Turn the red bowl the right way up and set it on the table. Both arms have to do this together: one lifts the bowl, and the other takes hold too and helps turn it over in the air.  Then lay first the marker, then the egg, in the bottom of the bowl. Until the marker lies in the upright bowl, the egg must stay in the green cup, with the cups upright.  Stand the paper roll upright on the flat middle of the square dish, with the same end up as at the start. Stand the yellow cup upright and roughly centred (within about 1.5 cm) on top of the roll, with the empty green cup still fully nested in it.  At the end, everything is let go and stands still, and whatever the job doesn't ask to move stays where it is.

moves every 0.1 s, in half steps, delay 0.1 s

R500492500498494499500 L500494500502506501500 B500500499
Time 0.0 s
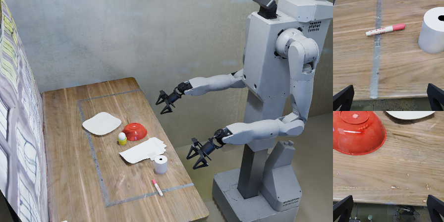C535 R485816710423561483466484593090e631785751 L528812574425559470473514595089e672785625 E500547

R500488500496490501500 L498488499504510501500
R501474504491480501500 L499476496505520504500
R501464503487472502500 L500468494508528507500
R499452510486466504500 L501460490508536509500
R498448514484464503500 L505460485508538509500
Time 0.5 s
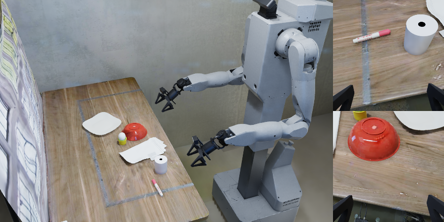C535 R485809707428559463450493586090e628783759 L527808577419557488490506599089e675784617 E500547

R498458512489470503500 L503464484506532506500
R496468511493476502500 L500472485505524504500
R498480506495484503500 L497482489503514503500
R497488501495492503500 L496488494501508503500
L497494497
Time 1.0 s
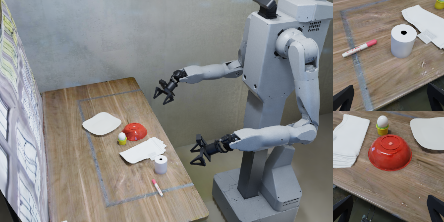C535 R485799709437553443432499574090e622779773 L528801575416553510512500599089e678780601 E500547

R502506501 L498498499
R502508501 L497496497
R502508501 L497498497
R502506501 L497496497
R502504501 L499498497
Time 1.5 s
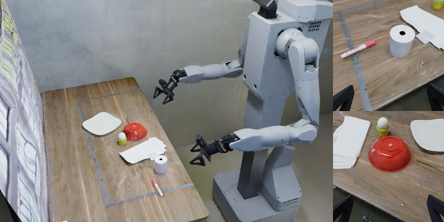C535 R485799709437552442432500573090e622779774 L528801576416553511513500599089e678779601 E500547

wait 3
B504497500
B508494500
B512491500
B515488500
B515487500
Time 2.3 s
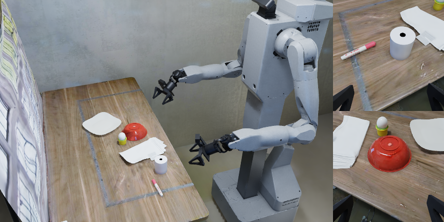C535 R483800709437552442432500573090e621779774 L526801576416553511513500599089e676779601 E500547

B516487500
B515487500
B516488500
B516488500
B516488500
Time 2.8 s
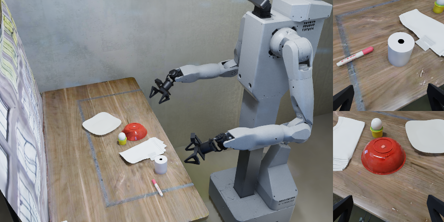C535 R478800712437552442432500573090e615779776 L521801578416553511513500599089e671779603 E500547

B516487500
B515487500
B515487500
B515487500
B515488500
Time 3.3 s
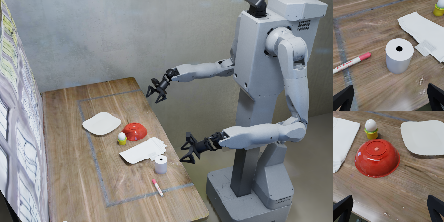C535 R472800714437552442432500573090e609779779 L515801580416553511513500599089e665779605 E500547

B516488500
B516488500
B516487500
B516487500
B515487500
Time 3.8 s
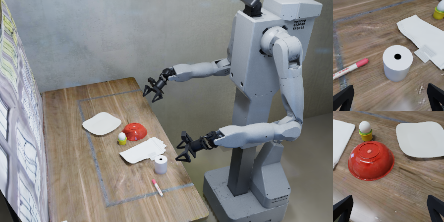C535 R467800716437552442432500573090e604779781 L509801583416553511513500599089e659779608 E500547

B515487500
B515488500
B516488500
B516488500
B516488500
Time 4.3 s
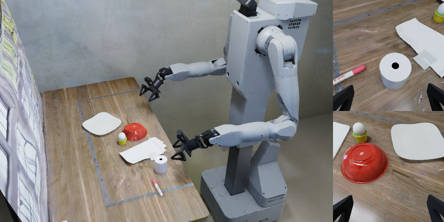C535 R461800718437552442432500573090e598779783 L504801585416553511513500599089e654779610 E500547

B516487500
B515487500
B515487500
B515487500
B516488500
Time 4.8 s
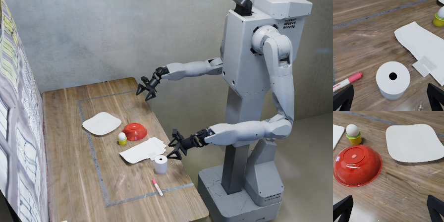C535 R455800720437552442432500573090e593779785 L498801587416553511513500599089e648779612 E500547

B516488500
B516488500
B516487500
B515487500
B515487500
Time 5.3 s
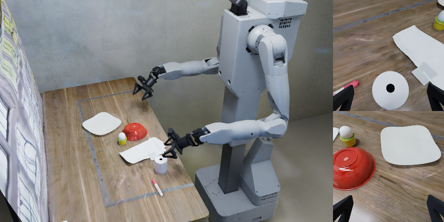C535 R450800723437552442432500573090e587779787 L492801589416553511513500599089e642779614 E500547

B515487500
B516488500
B516488500
B516488500
B516487500
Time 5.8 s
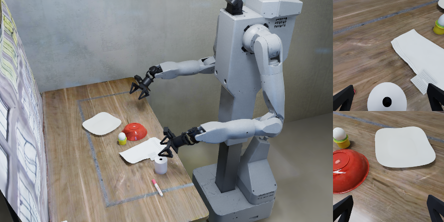C535 R444800725437552442432500573090e581779789 L487801591416553511513500599089e637779616 E500547

B515487500
B515487500
B515487500
B516488500
B516488500
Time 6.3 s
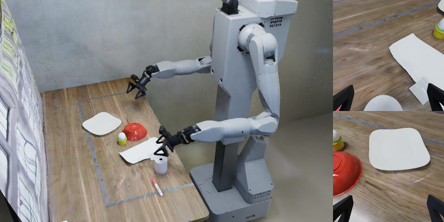C535 R438800727437552442432500573090e576779792 L481801594416553511513500599089e631779619 E500547

B516488500
B516488500
B515487500
B515487500
B515487500
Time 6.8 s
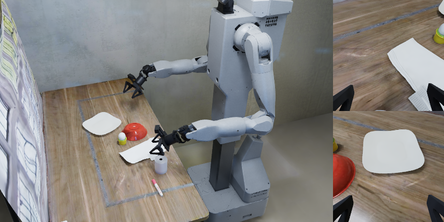C535 R433800729437552442432500573090e570779794 L476801596416553511513500599089e625779621 E500547

B516487500
B516488500
B516488500
B516488500
B515488500
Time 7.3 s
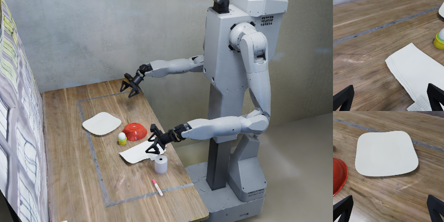C535 R427800731437552442432500573090e564779796 L470801598416553511513500599089e620779623 E500547

B515487500
B515487500
B515487500
B516487500
B516488500
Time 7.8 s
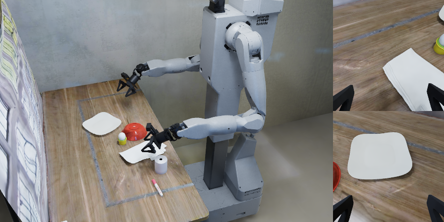C535 R421800734437552442432500573090e559779798 L464801600416553511513500599089e614779625 E500547

B516488500
B516488500
B512491500
B508493500
B504496500
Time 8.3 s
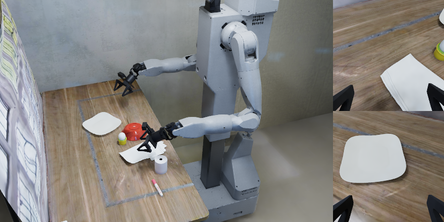C535 R416800735437552442432500573090e554779800 L459801602416553511513500599089e609779627 E500547

hold
hold
hold
R508498496496496499460 L497500510497504497492
R514496494492494499460 L498500518495510496492
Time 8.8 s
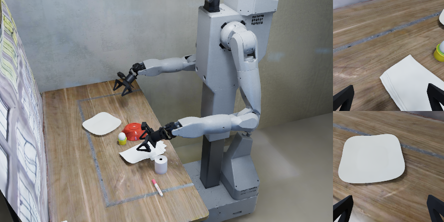C535 R416800736438552442432500573083e553779801 L458801603416553511513500599088e608779626 E500547

R526490490481488500471 L495498536488520492500
R538490487474484502491 L492494544481526488500
R552488483466478502500 L489490560476534484500
R562488478460472502500 L487484567472542483500
R563488480456470500500 L486486569468546481500
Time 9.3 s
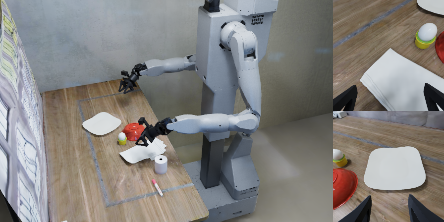C535 R424795731448536423421514560044e557779802 L458803617427564522536509593081e605775617 E500547

R563490480454470500500 L484482564466548481500
R562486478453470502500 L482480562466548481500
R562486478453470502500 L481480565464550480500e406442428
R560484477451472501500 L481484572461552477500e389440439
R558482477451472501500 L481486578460558475500e374436449
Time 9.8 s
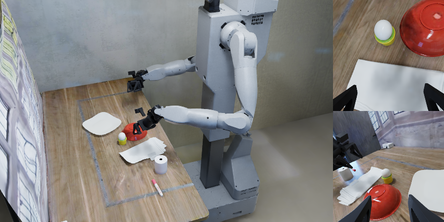C535 R441790726473498404408530525045e561780800 L457803636449581530570519569081e591765601 E500547

R559482475453470502500 L481486586457564471500e355434462
R559480473453470502500 L478486596451570470500e335428477
R552478477458474501500 L478486606448576466500e319424494
R548482475460476500500 L475484618445582463500e300422514
R538486481468480500500 L475484629443584463500e292420534
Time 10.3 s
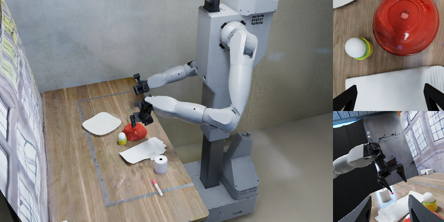C535 R456786721499459409406532487045e560782792 L456804649471592526590517540081e573758597 E500547

R526488483477486501500e487500496 L474484634441586462500e286418551
R514490490487492502500e486496517 L474496620443580467500e303424558
R509496499495496503500 L472508607447572470500e321430566
R497496510 L474522582455558477500e354442562
R499496504 L476534562465544485500e389458557
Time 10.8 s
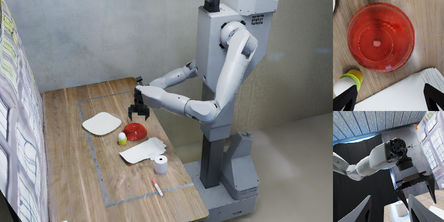C535 R462784717507446416408528474045e558783790 L455807667494599512600506503081e551751602 E500547

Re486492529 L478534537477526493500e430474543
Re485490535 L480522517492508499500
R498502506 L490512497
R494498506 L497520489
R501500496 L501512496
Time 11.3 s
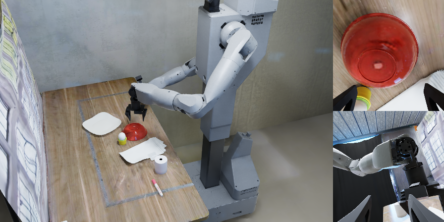C535 R461783719507446416407528474045e557781794 L451813674500600500599500487081e537747609 E500547

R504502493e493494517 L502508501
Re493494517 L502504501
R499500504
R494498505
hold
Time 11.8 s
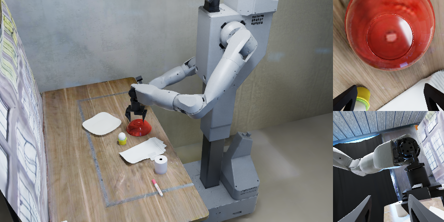C535 R462784718508446416408528474045e557781796 L452814673501600500599499487081e538747609 E500547

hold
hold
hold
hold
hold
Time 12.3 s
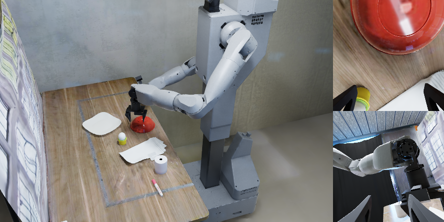C535 R462783718507445417408528474045e556781796 L452815673501600500599499487081e538747610 E500547

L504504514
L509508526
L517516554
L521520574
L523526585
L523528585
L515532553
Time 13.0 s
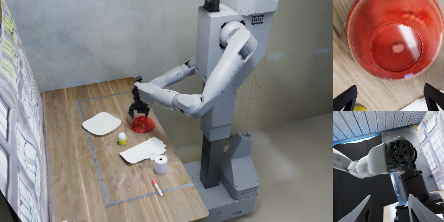C535 R462783718507445417408528474045e556781796 L456819687501600500599499487081e537751616 E500547

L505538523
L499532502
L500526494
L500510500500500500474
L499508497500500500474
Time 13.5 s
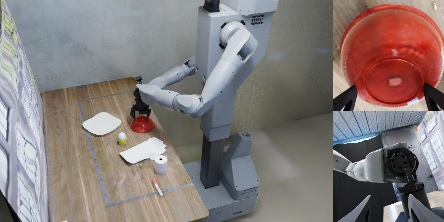C535 R462783718507445417408528474045e556781796 L457825692501600500599499487076e537754621 E500547

L501510498499500502485
L505510497498500499489
L504510499498500499489
L504510499500500500489
L505510497
L503510497
L504510499
L504508501
L504508501
L504510499
L504508499
L504508499
L504508501
L504508501
L504508501
L504508499
L504508499
L504508501
L504508501
L504496501
L504482499
L504458499503500503490
Re490492520 L501434496506500506490
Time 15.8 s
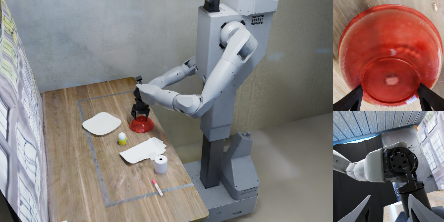C535 R462783718507445417408528474045e556781796 L458825692500600501599500486068e538754620 E500547

Re488490525 L499418491520498515490
R501500504 L494410487530498524490
L499402483535498528490
R503502499 L516406484534500525490
R503502497 L519406492531502520490
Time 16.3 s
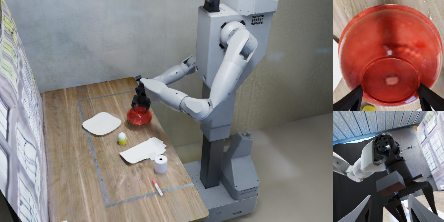C535 R461783719507446416407527474045e555780800 L456805691482596522597520490068e547754608 E500547

Re490492520 L515402492526502519490e553506464
Re486490523 L509402492528500524490
R499500504 L506402495537500529490
R500498506 L514430494538502527490
R516508495 L520458490534502524490
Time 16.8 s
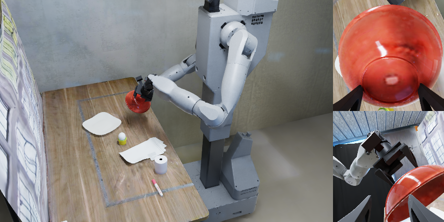C535 R462783719507445417408528474045e554779802 L457781689463580547590543498068e563757600 E500547

R531516489 L517472493526500519490
R540520487e514494521 L515476499522500516490
R533516488e507492523 L508478501515502511490
R523510495 L503478499508502507490
R505502504 L500484500
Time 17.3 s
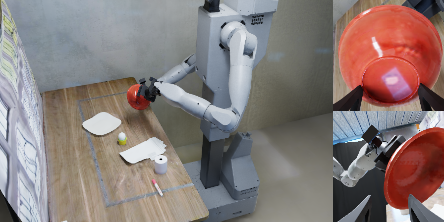C535 R469787716508446416408528473045e556778804 L460777688453564561584554508068e577760598 E500547

L496482499
L496482499
L498484499
L498488499
L498492499
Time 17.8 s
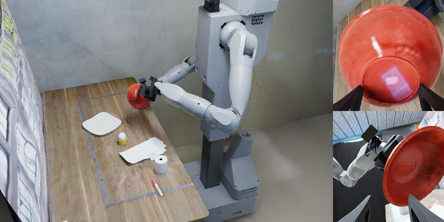C535 R468787717507446416408528474045e557778805 L460776688453563562583555508068e577760598 E500547

L498496499
hold
hold
hold
R506490489500500500488
R509480478500500500488
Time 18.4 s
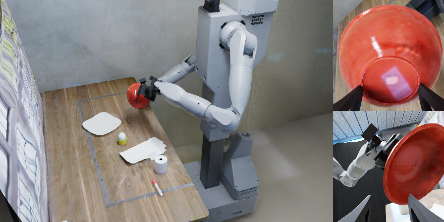C535 R468787716507446416408528474042e557778805 L460775688453562562583555508068e577760598 E500547

R513470464500498500488
R516468457500498500495
R515470454
R510472457
R506482468
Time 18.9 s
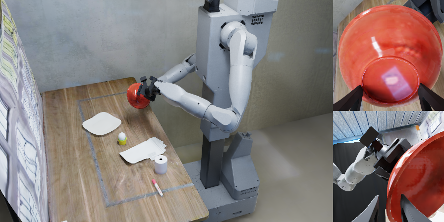C535 R470779708507445417407527474026e558778804 L460775688453562562583555508068e577760598 E500547

R505488478
R502494488500498500475
R500498494500498500475
R501500496500500500488
R503500497499500502495
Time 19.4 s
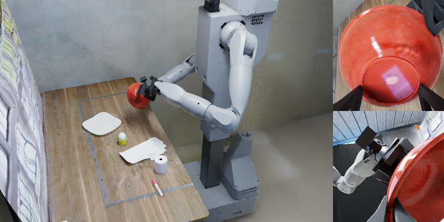C535 R471777705507445417408529474006e558779803 L460775688453562563583556507068e577760598 E500547

R503500497506500506495 L501502498507498504490
R501500496512500510495 L501504498512498508490
R503500497522500517495 L501506498522498516490
R502502501526500523495 L503510499527498519490
R502502501533498527495 L503512499534498524490
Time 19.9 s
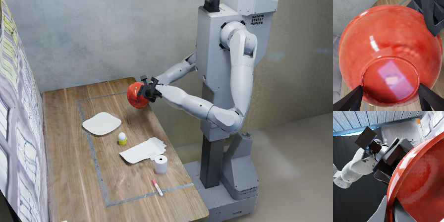C535 R471777704510453412406525476006e556777806 L460775687449552568578561512068e582762598 E500547

R503500503536498531495 L503514499538498525490
R503500503540498532495 L504514499542498526490
R505502504542498532495 L506516500544498527490
R503502505540498532495 L504516501542498526490
R503502505539498529495 L501516503540498525490
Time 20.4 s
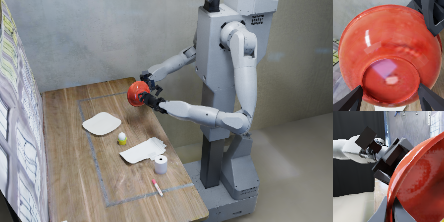C535 R471776703518487402402507481006e550770818 L461777687440514579561572533068e594767603 E500547

R500500506532498525495 L501514504534500519490
R498500506528498524495 L501510504530500518490
R499498504518498516495 L499506502521500513490
R499500504513498512495 L499502502516500509490
R499500504506500506495 L499502502508500502490
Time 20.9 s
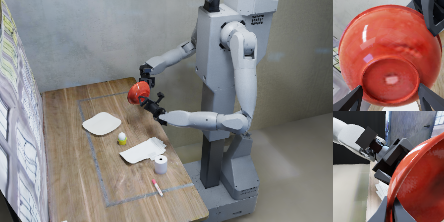C535 R471776704518513402402495481006e545764826 L461779687440486579549571550068e596773612 E500547

R499502504505500506495
hold
R499504502
R499504502
R499504502
R499504502
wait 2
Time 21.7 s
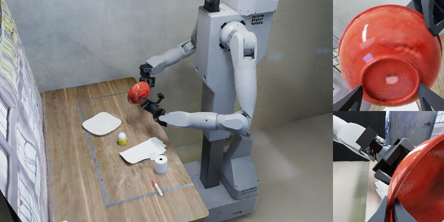C535 R471776704518515403402494481006e544764827 L461780687441484579549570551068e596773613 E500547

hold
hold
hold
L510502488500500500518
L518504476500500500518
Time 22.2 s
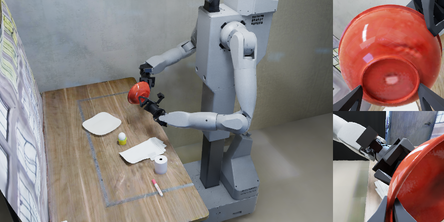C535 R472776704518516403402492480006e544763827 L461779687440483578549570552070e597773612 E500547

R498500499504502499500 L537502455497500501513
R497502497510502503500 L552506437493500502500
R495506496519502512500 L568508411492500498500
R496504492526500519497 L575512396490502493500
R494508492532500525497 L562524377483502480460
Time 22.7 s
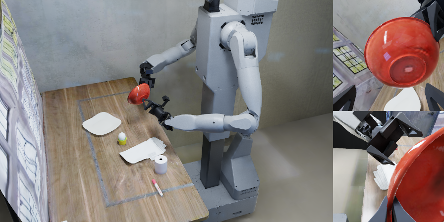C535 R471780704517528406403487479005e542761829 L470776673439481577549567556084e606767603 E500547

R492512493536502531497 L548538362476500469460e547404393
R494520494538502531497 L535546352471500459467e535396396
R498528493538502531497 L529548337468500454488e526392399
R499538491539502529497 L526550328465498451500e519390407
R501544492537502529497 L523548323466498449500e512394418
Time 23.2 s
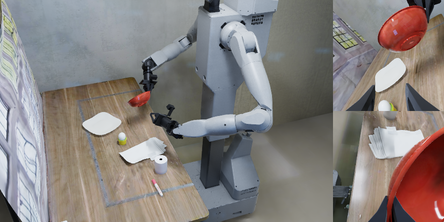C535 R470789704504563422409470471005e535757832 L478783645437506577565559548037e615749584 E500547

R499552491536502531497 L522546320466496449500e503404432
R497558491538504531497 L519542328467496452500
R499568489539504529497 L517538342468498456500
R498570487536502531497 L514536351470498457500
R499572485533502527497 L515536354472498457500
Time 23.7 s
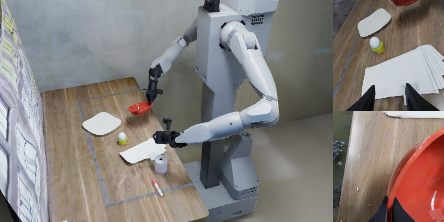C535 R471807704482585451420458458005e530757828 L483793606447548570585536539037e614731571 E500547

R498572487532504525497 L514534349474498458500
R496562486525504521497 L513534347474496458500
R495550484518504516497 L511532346471496459500
R495542488508504507497 L509530354473498460500
R497532491503502503497 L508530364476498463500
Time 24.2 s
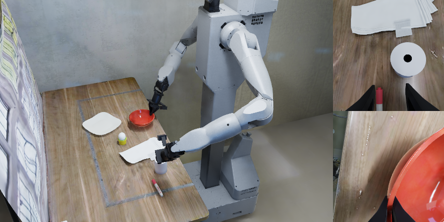C535 R472825704465590473427456447005e527762820 L488802572470577557593509537037e605728568 E500547

R498518493e519516487 L501518412484498478500
R500512494e523516488 L499522424485498481500
R509516490 L510536421485500474500
R511512491497502497527 L508558429484498476500
R505504491496502499527 L496556461490500486500
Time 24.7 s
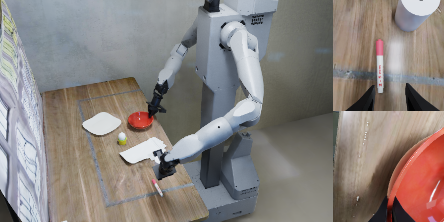C535 R470829703463590475428456447007e529764817 L491810549488588546592492539037e591731570 E500547

R504502493498502499521 L497556491492502491500
R506502494 L501558503494502494500
R506500494 L505544506495502496500
R506500495e514510494 L508540501495502496500
R506500495e516510495 L511532497495504496500
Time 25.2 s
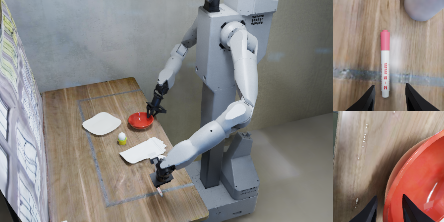C535 R470829703463589475428455447030e529765817 L488821549490589544591490540037e583736574 E500547

R508504496 L512526495495504496500
R504504499 L510516495497502497500
L511510491495502496500
L512508489495502496500
L512506489495502496500
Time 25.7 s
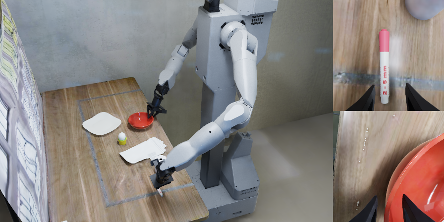C535 R471829702463589474427455448030e531766816 L488824550490589544591490540037e582737575 E500547

L511506491495502496500
L512506489495502496500
L509506492
L506504495
L503502497
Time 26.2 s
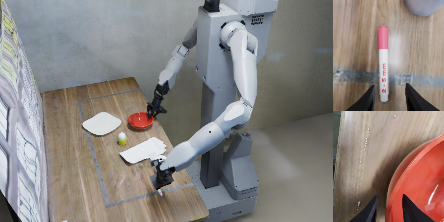C535 R471829702463589474427455448030e531766816 L489824549492590543591490539037e582737575 E500547

hold
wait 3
R505486504 L492506506
R510474507 L484512510
R519448514 L478524516500498500500
R522432522 L468532528
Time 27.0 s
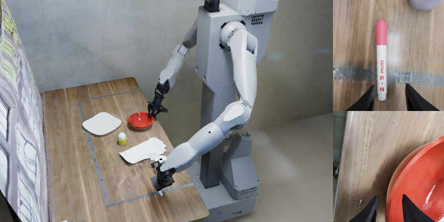C535 R473826702464590474427456448030e531765817 L490827549493590542591489540037e581738576 E500547

R520430523 L474534528
R517436520e510488526 L484534524
R510456514e516498516 L490528518
R510476507 L493524515
R514494502 L494518511
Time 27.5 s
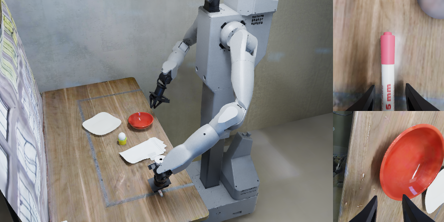C535 R476811706463589474427455448030e532762823 L486835554492590542591489540037e576742580 E500547

R506498502 L495514509
Re515508499 L496508507502500501470
Re520510496 L494504506500498500470
R504502501 L499504508501500498482
R506500495 L502504507501502498493
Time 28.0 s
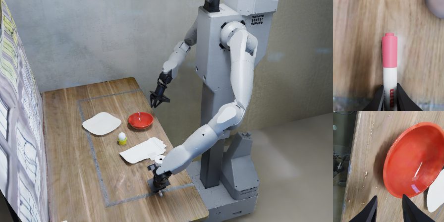C535 R476811708463589475427455448030e534763823 L484836554491590542591490541015e575743581 E500547

L503504505500502500493
L500504506500502500493
L501504504
L501504504
L501502503
L501502503
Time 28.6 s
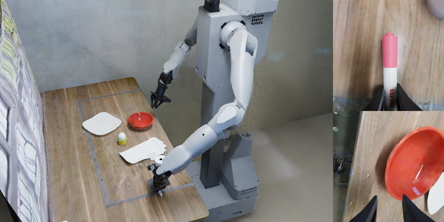C535 R477811707464590475427456448030e535763823 L484836554491590542591490541015e576743581 E500547

L501502503
L501502503
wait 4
L501488503
L502474501
L501444498
L494418492
L491390495
L488378505
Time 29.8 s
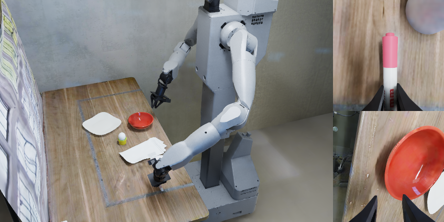C535 R477811707464590475427456448030e535763823 L486829559494590543591488539015e581740578 E500547

L483390541
L481412565499500504490
L478444594
L473466611501504504490
L470480614500504506490
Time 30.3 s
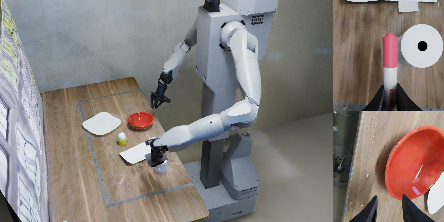C535 R477811707464590475427456448030e535763823 L482809575493590542591489539015e589734572 E500547

L469486618500502506490
L468488620e488534524
L468490620499502504490e483538528
L467490624501504504490
L465490623500504506490
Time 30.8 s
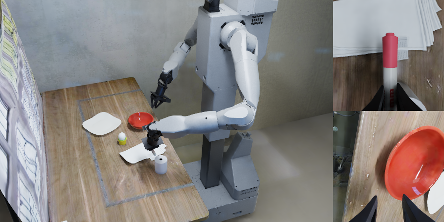C535 R477811707464590475427456448030e535763823 L476809605492591541593492537015e587741577 E500547

L462486618500502506490
L462484618
L462484620500502506490
L459482621500504506490
L458478619500502506490
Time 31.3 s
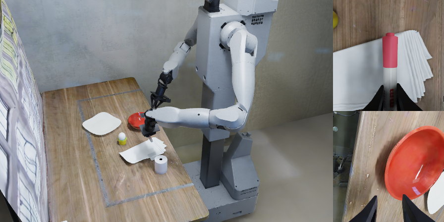C535 R477811707464590475427456448030e535763823 L471810636492591541594493534015e580750586 E500547

L456478618500502506490
L457480621500502506490
L457482621500502506490
L457480621500502506490
L458478619500502506490
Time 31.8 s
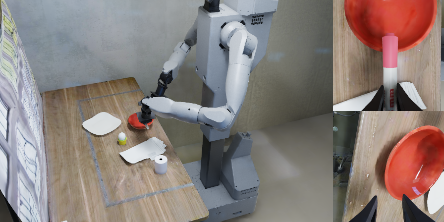C535 R477811707464590475427456448030e535763823 L465810666491591541595495532015e568758599 E500547

L456480612500502506490e447528573
L458484604500500506490e451526575
L467506576
L480526548
L484530510
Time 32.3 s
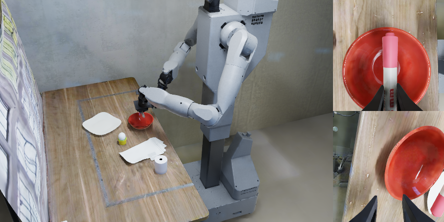C535 R477811707464590475427456448030e535763823 L458810693488590541596499529015e558764614 E500547

L488522490
L488506486
L488496486
L487492488
L487492488
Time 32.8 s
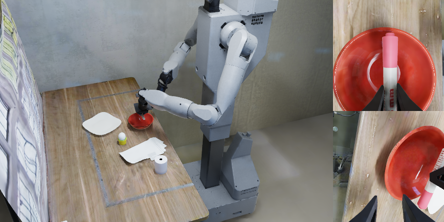C535 R477811707464590475427456448030e535763823 L458815694489591541595498530015e558766617 E500547

L487492488
L487492488
L491494489
L494498494
L495498496
L497498497
L498498499
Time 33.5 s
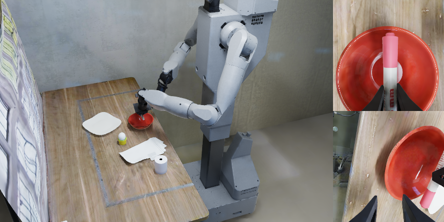C535 R477811707464590475427456448030e535763823 L457815693488591541595499531015e558766617 E500547

L500498500
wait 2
L497514501
L497528503
L498546508
L500556515
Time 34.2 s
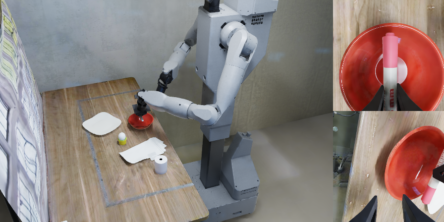C535 R477811707464590475427456448030e535763823 L455817692487591540595500531015e558766617 E500547

L505558516
L508556513
L506544508
L504536508
L504526508
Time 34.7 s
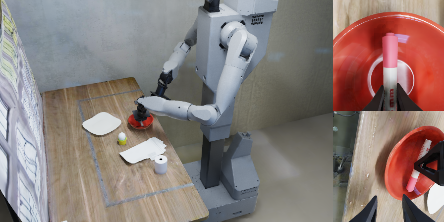C535 R477811707464590475427456448030e535763823 L455829693487591540595499531015e558768622 E500547

L505520506
L506512506500502500516e508510515
L505506506500502500516e508510515
L508504509501500498513
L507504511
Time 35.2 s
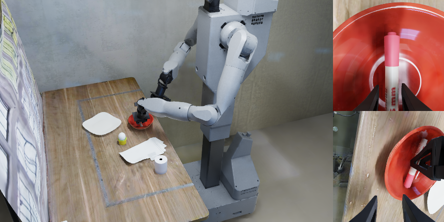C535 R477811707464590475427456448030e535763823 L454831692486591540595501531028e559770624 E500547

L506504508
L506504508
L506504506
L505504504
hold
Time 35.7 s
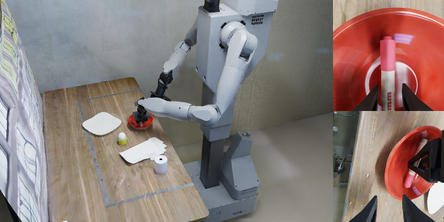C535 R477811707464590475427456448030e535763823 L455832694487591540595500531029e559770625 E500547

hold
hold
L500486500
L500472500
L496444499
L497424497
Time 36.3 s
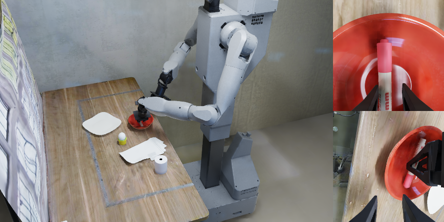C535 R477811707464590475427456448030e535764823 L457829695489591541595498531029e560770624 E500547

Re516510495 L496402480
Re521512494 L499390470501498504500
R505504497 L519420426504488508540e551494445
R507504498 L541456391505480510540e597506439
R492490498499502497540 L569496369506476506540
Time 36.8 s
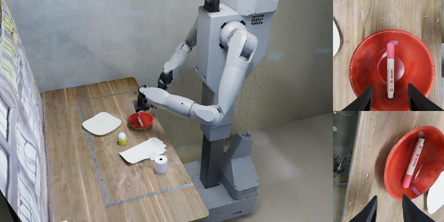C535 R477811707463589474427455448030e537765821 L457806688482589543594502535052e563766615 E500547

R486478491497504497540 L589522367506476502527
R470478469490512491526e503528457 L583516371508478502516
R455482450484518484507e503540432 L574504372508478507506
R440488426478526476500 L573502370508476507500e634488463
R434492416476530471500 L576504367508476507500e636482470
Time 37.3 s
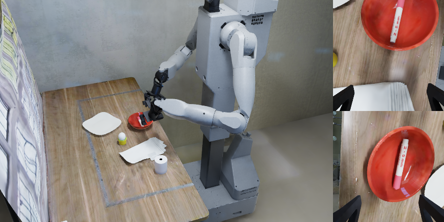C535 R471808701469590471419459458070e536769813 L471806658470585544585503553089e591766603 E500547

R416486400472536468500 L584506361508474507500e641476471
R404480392469540465500e485544336 L591504353510472507500e645468473
R402482385467542460500e488538320 L594502343510470507500e646460475
R399482376463546457500e487528305 L596500331510468507500e645454479
R402488372464546455500e486516300 L596498329510468509500e641452486
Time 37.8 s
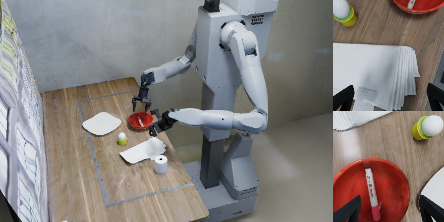C535 R454805683480590460405473487070e532777786 L483805634458580543575503567089e614763598 E500547

R427488399471536466500e493510338 L581500364508474507500e612460490
R428488397471534466500e491500338 L582500362508474507500e609460495
R455494423479524474500e499498378 L564502397505482504500e580468498
R466506430483518480500e501494391 L566502391505480504500e577470501
R472516437488512486500 L567506387507478504500
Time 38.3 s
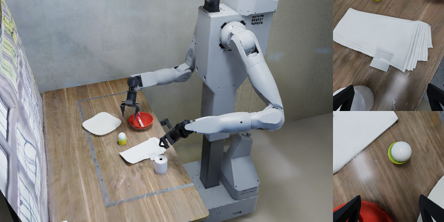C535 R439804667488585449401493512070e530779760 L496803608447575540562503578089e632757597 E500547

R480528450493508489500 L561510400507480504500
R487534460496506492500 L555510413507484504500
R490530472 L535514436505486504500
R496530480 L520522450505488504500
R498522487 L497532476504492501500
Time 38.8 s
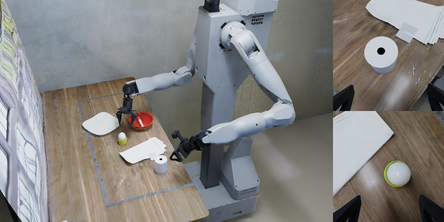C535 R435810656490584446402499518070e530777746 L508804584438571534549501587089e643753599 E500547

R499516491 L482534492
R497508495 L472524504
L470512501
L475504498
L482504498
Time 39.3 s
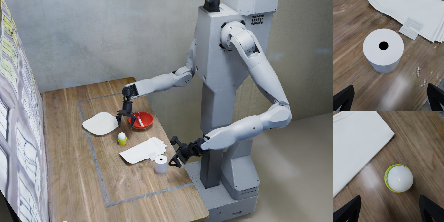C535 R435813654490584446402500518070e530777744 L505812584438570534547498588089e641756601 E500547

L490500499
L494498498
L495496496
L494496498
L495496496
L497496497
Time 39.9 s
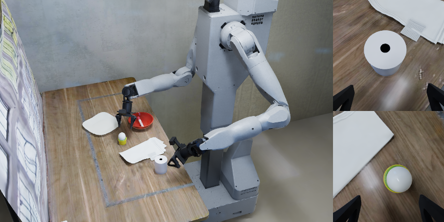C535 R435812654490583446402500518070e530777744 L504812584437570534547499588089e639757601 E500547

hold
hold
R492508498
R484518497
R478530489
R475532479
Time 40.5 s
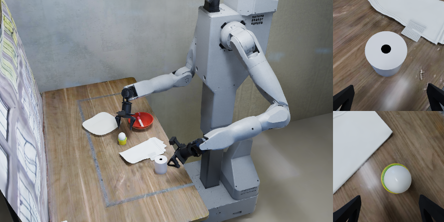C535 R433816654490584446402500518070e529776743 L504812584437570534547499588089e639757601 E500547

R484532472
R493532468
R498526474e483492495
R498522480e483492501
R494516492
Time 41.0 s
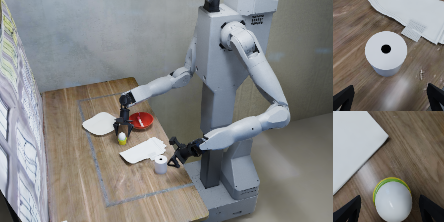C535 R431824647491583445402501518070e526774738 L504812584437570534547499588089e639757601 E500547

R487512500
R494504498500500500466
R496500499499500502466
R498496499499500502479e489500515
R498496499500500500493e486500519
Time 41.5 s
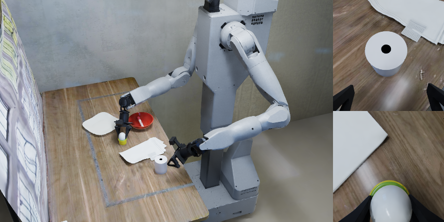C535 R430827647490583445402500518044e525773738 L504812584437570534547499588089e639757601 E500547

R497498503500498500493
R491498510500502500493
R497498503
hold
hold
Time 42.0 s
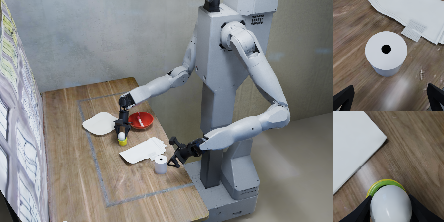C535 R430826647490583445402500518044e524773739 L504812584437570534547499588089e639757601 E500547

hold
hold
hold
hold
R500486500
R500470500
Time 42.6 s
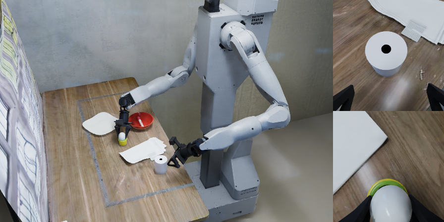C535 R430826647490583445402501518044e523773740 L504812584437570534547499588089e639757601 E500547

R501438504
R504418508
R518426548
R532450590
R548490625
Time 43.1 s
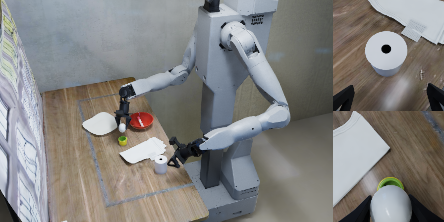C535 R432808650490582443401500517044e524774747 L504812584437570534547499588089e639757601 E500547

R553518641
R553518635
R553510622
R543504594e560516563
R535502574e554512541
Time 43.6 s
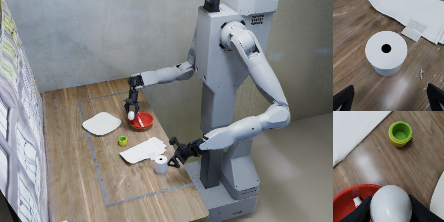C535 R443809681490583445402500518044e536781771 L504812584437570534546499589089e639757601 E500547

R527504540
R524504518
R510502509
R503500505e508502494
Re507502492
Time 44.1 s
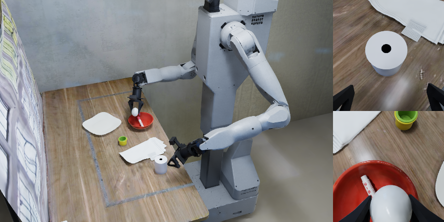C535 R448809689491583445402501518044e543782777 L504812584437570534546499589089e639757601 E500547

hold
R504500495
R506500496
R506500496
hold
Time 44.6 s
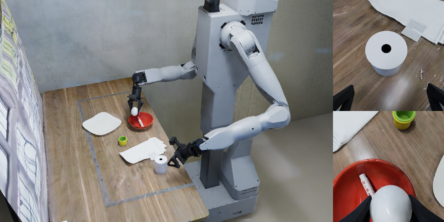C535 R447809690490583445402501518044e543783776 L504812584437570534546499589089e639757601 E500547

hold
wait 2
R500514500
R501528498
R503550499
R507566498
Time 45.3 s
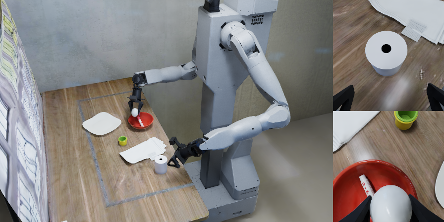C535 R448812689490583445402500517044e544783775 L504812584437570534546499589089e639757601 E500547

R509564499e525506474
R506556500e523506474
R503544499
R500536500
R497526503
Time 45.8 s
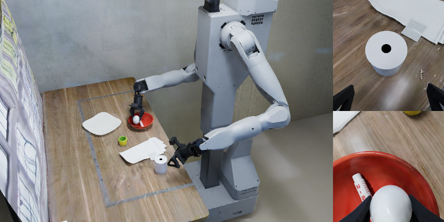C535 R449825689491583445401501517044e549784771 L504812584437570534546499589089e639757601 E500547

R497518503
R499510502500500500514
R499504502500500500512
R497502501500500500509
hold
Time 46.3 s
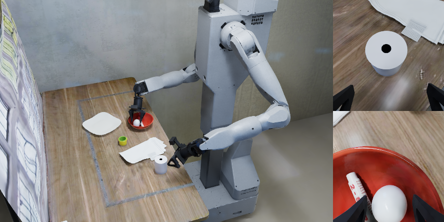C535 R449828689491583445401500517055e549784771 L504812584437570534546499589089e639757601 E500547

hold
hold
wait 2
R499488502 L489504503
R500472500 L477506507
R500444500 L458514512
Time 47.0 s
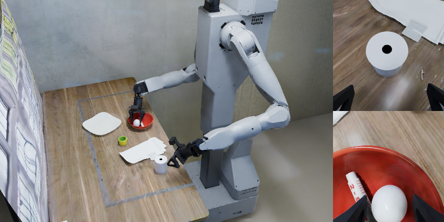C535 R449827689491583445401501517055e549784771 L503812584437570533547500588089e638757601 E500547

R497420501 L449520515
R489398515 L451530516
R483386528497502503500 L455534517
R475394551494502504500e484494524 L462536515
R472410569492504504500e490496524 L465532516
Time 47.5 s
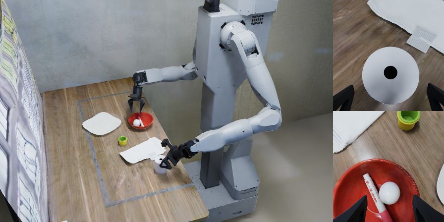C535 R448806692491582443401501517055e545783775 L493819588437570533547500588089e629762603 E500547

R477434560495504503500 L471524512
R489452547496500501500 L476520509
R496470526 L483514507
R497480516 L487512506
R499492508 L492506504501500503470
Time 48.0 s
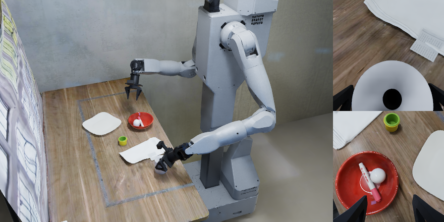C535 R443792704489579440402500519055e543782780 L487825590437570533546500589089e623766605 E500547

R501494503e505502491 L497502501502498501470
R503496499e506504487 L499502502502498501482
L500502500500500500490
R501498496 L500502500500500500490
L502502501500500500490
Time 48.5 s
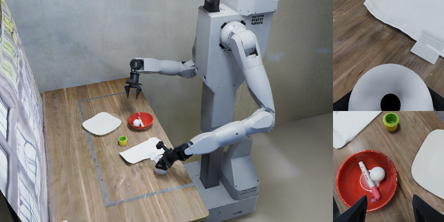C535 R443792705489579440402501519055e543782780 L486825591436569533546500589070e623766605 E500547

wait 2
L500488500
L500474500
L497446501
L495418503
L477400518
L464394535499504502490
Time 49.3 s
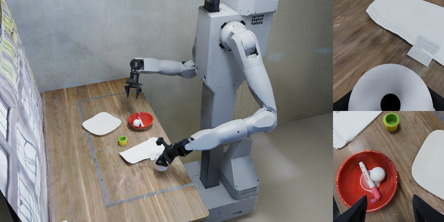C535 R443791705489579440402501519055e543782780 L487817591437571532545499589070e623765604 E500547

L441418567501508503490
L422440586503510505490
L411464593501508504490
L408474596501506504490
L406478596501506504490
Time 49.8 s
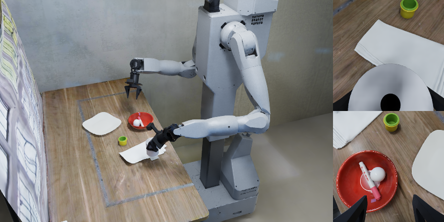C535 R443791705489579440402501519055e543782780 L473806609440572535550499587070e613767604 E500547

L405478593503506505490
L404478589501506504490
L404478591501506504490
L405478593501506504490
L405478593503506505490
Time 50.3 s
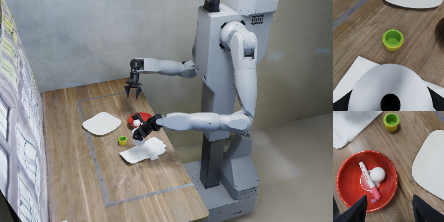C535 R443791705489579440402501519055e543782780 L452806632442572538554499584070e593773613 E500547

L406478596503508505490
L406480596501506504490
L406478596501506504490
L406478598503506503490
L405478600503508503490
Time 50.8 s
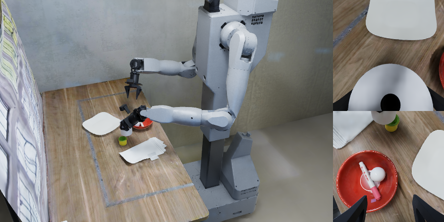C535 R443791705489579440402501519055e543782780 L432806655443571541558499581070e571774625 E500547

L406478598501508504490
L405476600501508504490
L405476600503506505490
L412482596503506503490
L420490592503506503490
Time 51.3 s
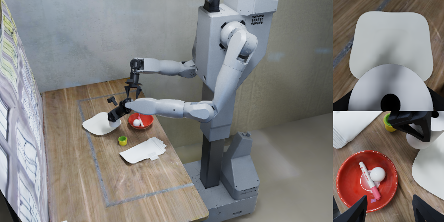C535 R443791705489579440402501519055e543782780 L412806677445571544562499578070e550770639 E500547

L445512560501506503490
L468528534
L488526511
L494520498
L496502499
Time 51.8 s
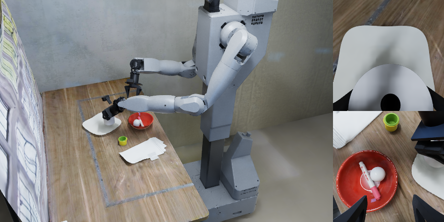C535 R443791705489579440402501519055e543782780 L403813688447571546565499576070e540766649 E500547

L493490502
L495488503
L495488503
L495488503
L495488503
L495488503
L495490503
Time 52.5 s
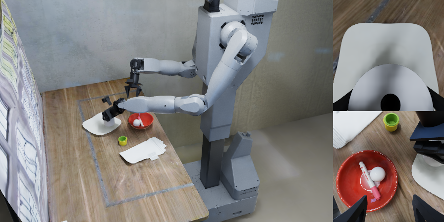C535 R443791705489579440402501519055e543782780 L403813687446571546565499576070e540766649 E500547

L497492503
L497494501
hold
hold
hold
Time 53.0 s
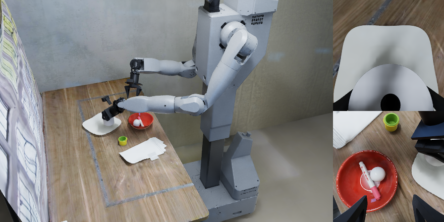C535 R443791705489579440402501519055e543782780 L403812687446570546565500576070e539765649 E500547

L489504509
L479508514
L459512529
L448514538
L443516541
L447516542
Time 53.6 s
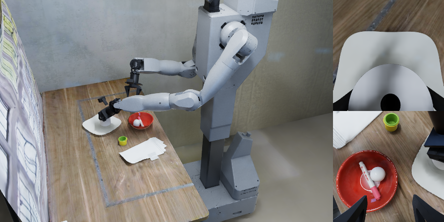C535 R443791705489579440402501519055e543782780 L395816692446570546565499576070e531760655 E500547

L466526527
L485534514
L497540501e482480505
L504542495e485484500
L502528488
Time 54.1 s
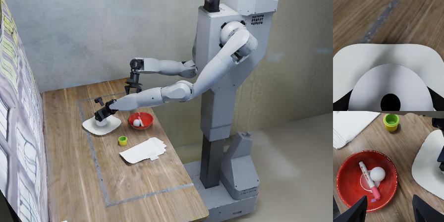C535 R443791705489579440402501519055e543782780 L389822699446569548565499576070e522751663 E500547

L496516486
L499512489498498499521
L503510497498500499521
L507512498498500499515
L508514494
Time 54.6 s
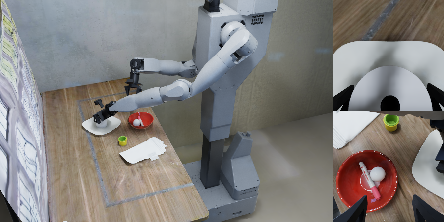C535 R443791705489579440402501519055e543782780 L388824697445569547565500576088e520749663 E500547

L508516494
L509518492
L506512494
L506510496
L505506497
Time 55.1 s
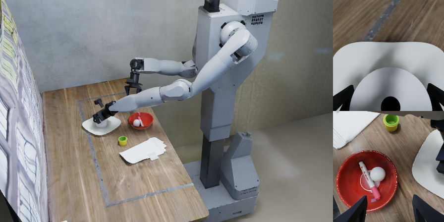C535 R443791705489579440402501519055e543782780 L388823697445569547565500576089e520749663 E500547

L504506499
L503504499
hold
hold
L507488492
L516478484
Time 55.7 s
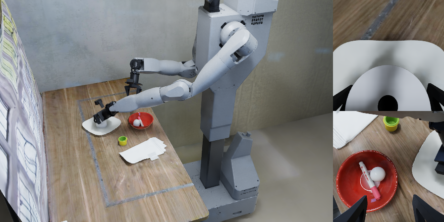C535 R443791705489579440402501519055e543782780 L388824697445569547565500576089e521751662 E500547

L533464471
L548458456
L559442447
L563430442
L576450419499498497489
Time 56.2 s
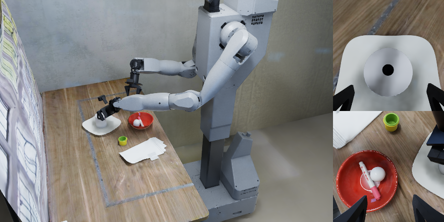C535 R443791705489579440402501519055e543782780 L397811690445570546565500576089e534761648 E500547

L589480398497496495489
L600504383496494494494
L608520379494494492500
L606518385496496492500e601514406
L602508390496496492500
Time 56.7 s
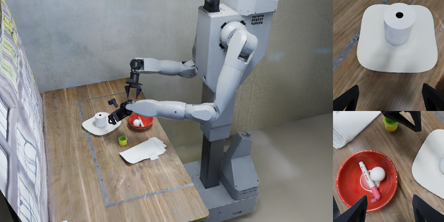C535 R443791705489579440402501519055e543782780 L418806666446573542562500578077e555769628 E500547

L596510392496496494500
L589512394495494496500
L562540432497496495500
L538562466
L508562501
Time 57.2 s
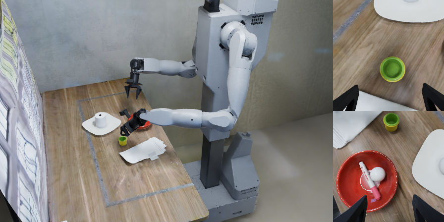C535 R443791705489579440402501519055e543782780 L437810641447576537558502581077e574769613 E500547

L493554515
L485540520
L483530520
L486518512
L486510506
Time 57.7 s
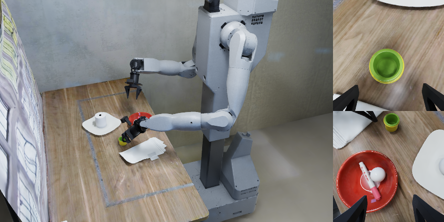C535 R443791705489579440402501519055e543782780 L437823644449577539559499581077e573771616 E500547

L491502503
L492500504
L494498504
L494498504
L495496503
L495496503
L497498503
hold
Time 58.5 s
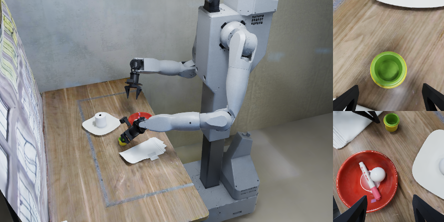C535 R443791705489579440402501519055e543782780 L436823644448576539559499581077e572771617 E500547

hold
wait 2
L488506505
L479512508
L472522516
L470528522
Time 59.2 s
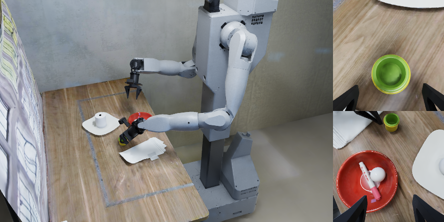C535 R443791705489579440402501519055e543782780 L433826645448577538559499581077e570771619 E500547

L475528519
L482524517
L486516512
L489512507
L494506504500500500462
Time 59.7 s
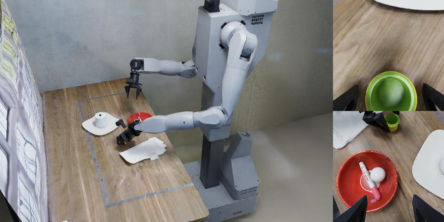C535 R443791705489579440402501519055e543782780 L429832649448576539559499581077e564771623 E500547

L497502501498500499462
L500500500498500499476
L500498500500500500493
L502500501501500498493
L500500500501500498493
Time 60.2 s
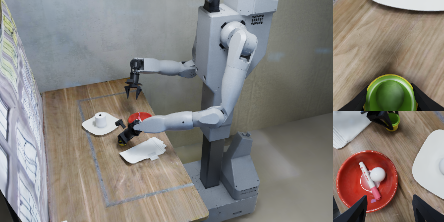C535 R443791705489579440402501519055e543782780 L428832649448576538559500581048e563771624 E500547

hold
hold
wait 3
L500486500
L500470500
L499440504
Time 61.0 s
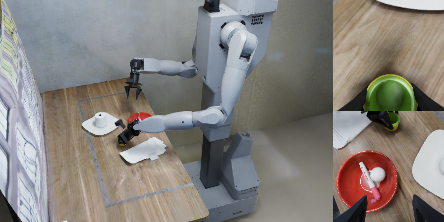C535 R443791705489579440402501519055e543782780 L428831649449577538559500581048e563771624 E500547

L497418501
L483400513
L471392526499504502490
L452406558501506504490
L434420582501508504490
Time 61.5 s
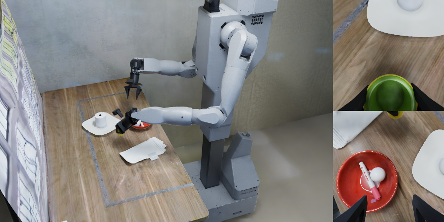C535 R443791705489579440402501519055e543782780 L425812653450578538560499580048e560768622 E500547

L429452601501510503490
L428472605502510501490
L437484585502508501490
L447486567
L458488552499504502490
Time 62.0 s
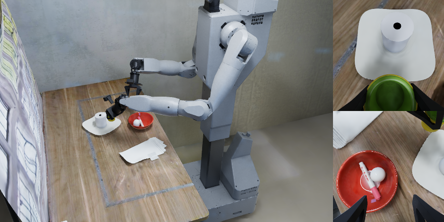C535 R443791705489579440402501519055e543782780 L409803674452577542565499576048e543764632 E500547

L467494544
L472494535500504500490
L476496528
L482494522
L488494517
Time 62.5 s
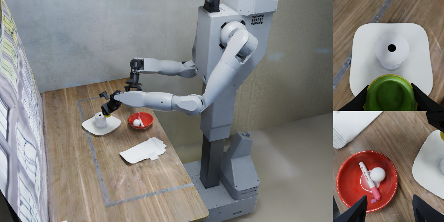C535 R443791705489579440402501519055e543782780 L403802683453577543566499575048e535760639 E500547

L495498509
hold
hold
hold
L489504507
L481506515
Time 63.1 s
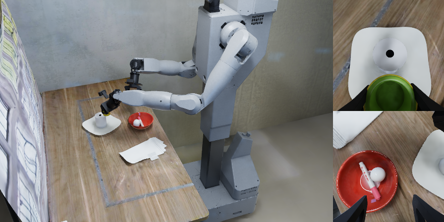C535 R443791705489579440402501519055e543782780 L401802684453577543567499575048e533759641 E500547

L466506533
L452504550
L449502555
L451500554
L465510537
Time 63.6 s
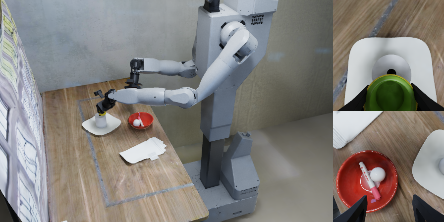C535 R443791705489579440402501519055e543782780 L393805692453577543567499575048e525754649 E500547

L476522524
L490528511
L499530502
L501522498
L501518498e496494492
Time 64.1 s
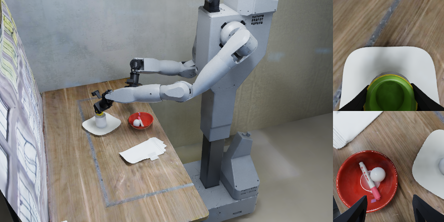C535 R443791705489579440402501519055e543782780 L388809696453577543567499574048e520749656 E500547

L501510503500502500525e497496491
L501502498500502500525
L498500493500500500518
L502504494
L501504496
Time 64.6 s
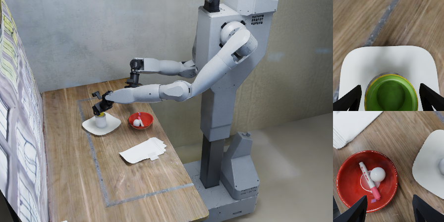C535 R443791705489579440402501519055e543782780 L388811697453577544567500574071e520748656 E500547

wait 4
L507488492
L515478486
L526454473
L539446464
L539446464
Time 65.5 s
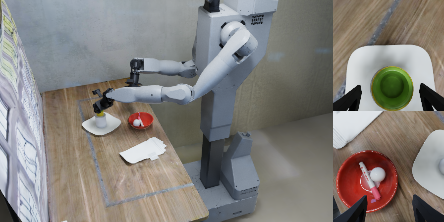C535 R443791705489579440402501519055e543782780 L391804694453576544568500574071e523751650 E500547

L533450464
L521464480
L515476492
L508492501
L506500506
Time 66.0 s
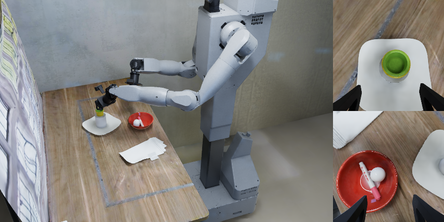C535 R443791705489579440402501519055e543782780 L396794687452577543567501574071e528754640 E500547

L504502508
L504502508
L504502508
L503502505
hold
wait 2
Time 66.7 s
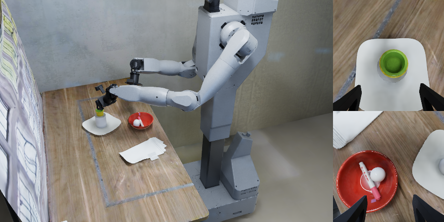C535 R443791705489579440402501519055e543782780 L397794687452577543567500574071e529755640 E500547

hold
hold
hold
hold
hold
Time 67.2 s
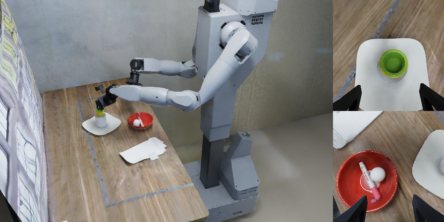C535 R443791705489579440402501519055e543782780 L397794687452577543567500574071e529755640 E500547

hold
hold
hold
hold
hold
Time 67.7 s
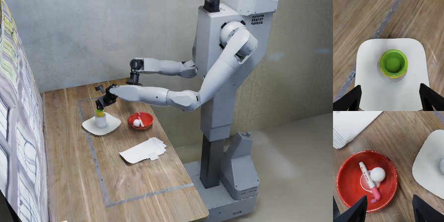C535 R443791705489579440402501519055e543782780 L397794687452577543567500574071e529755640 E500547

done
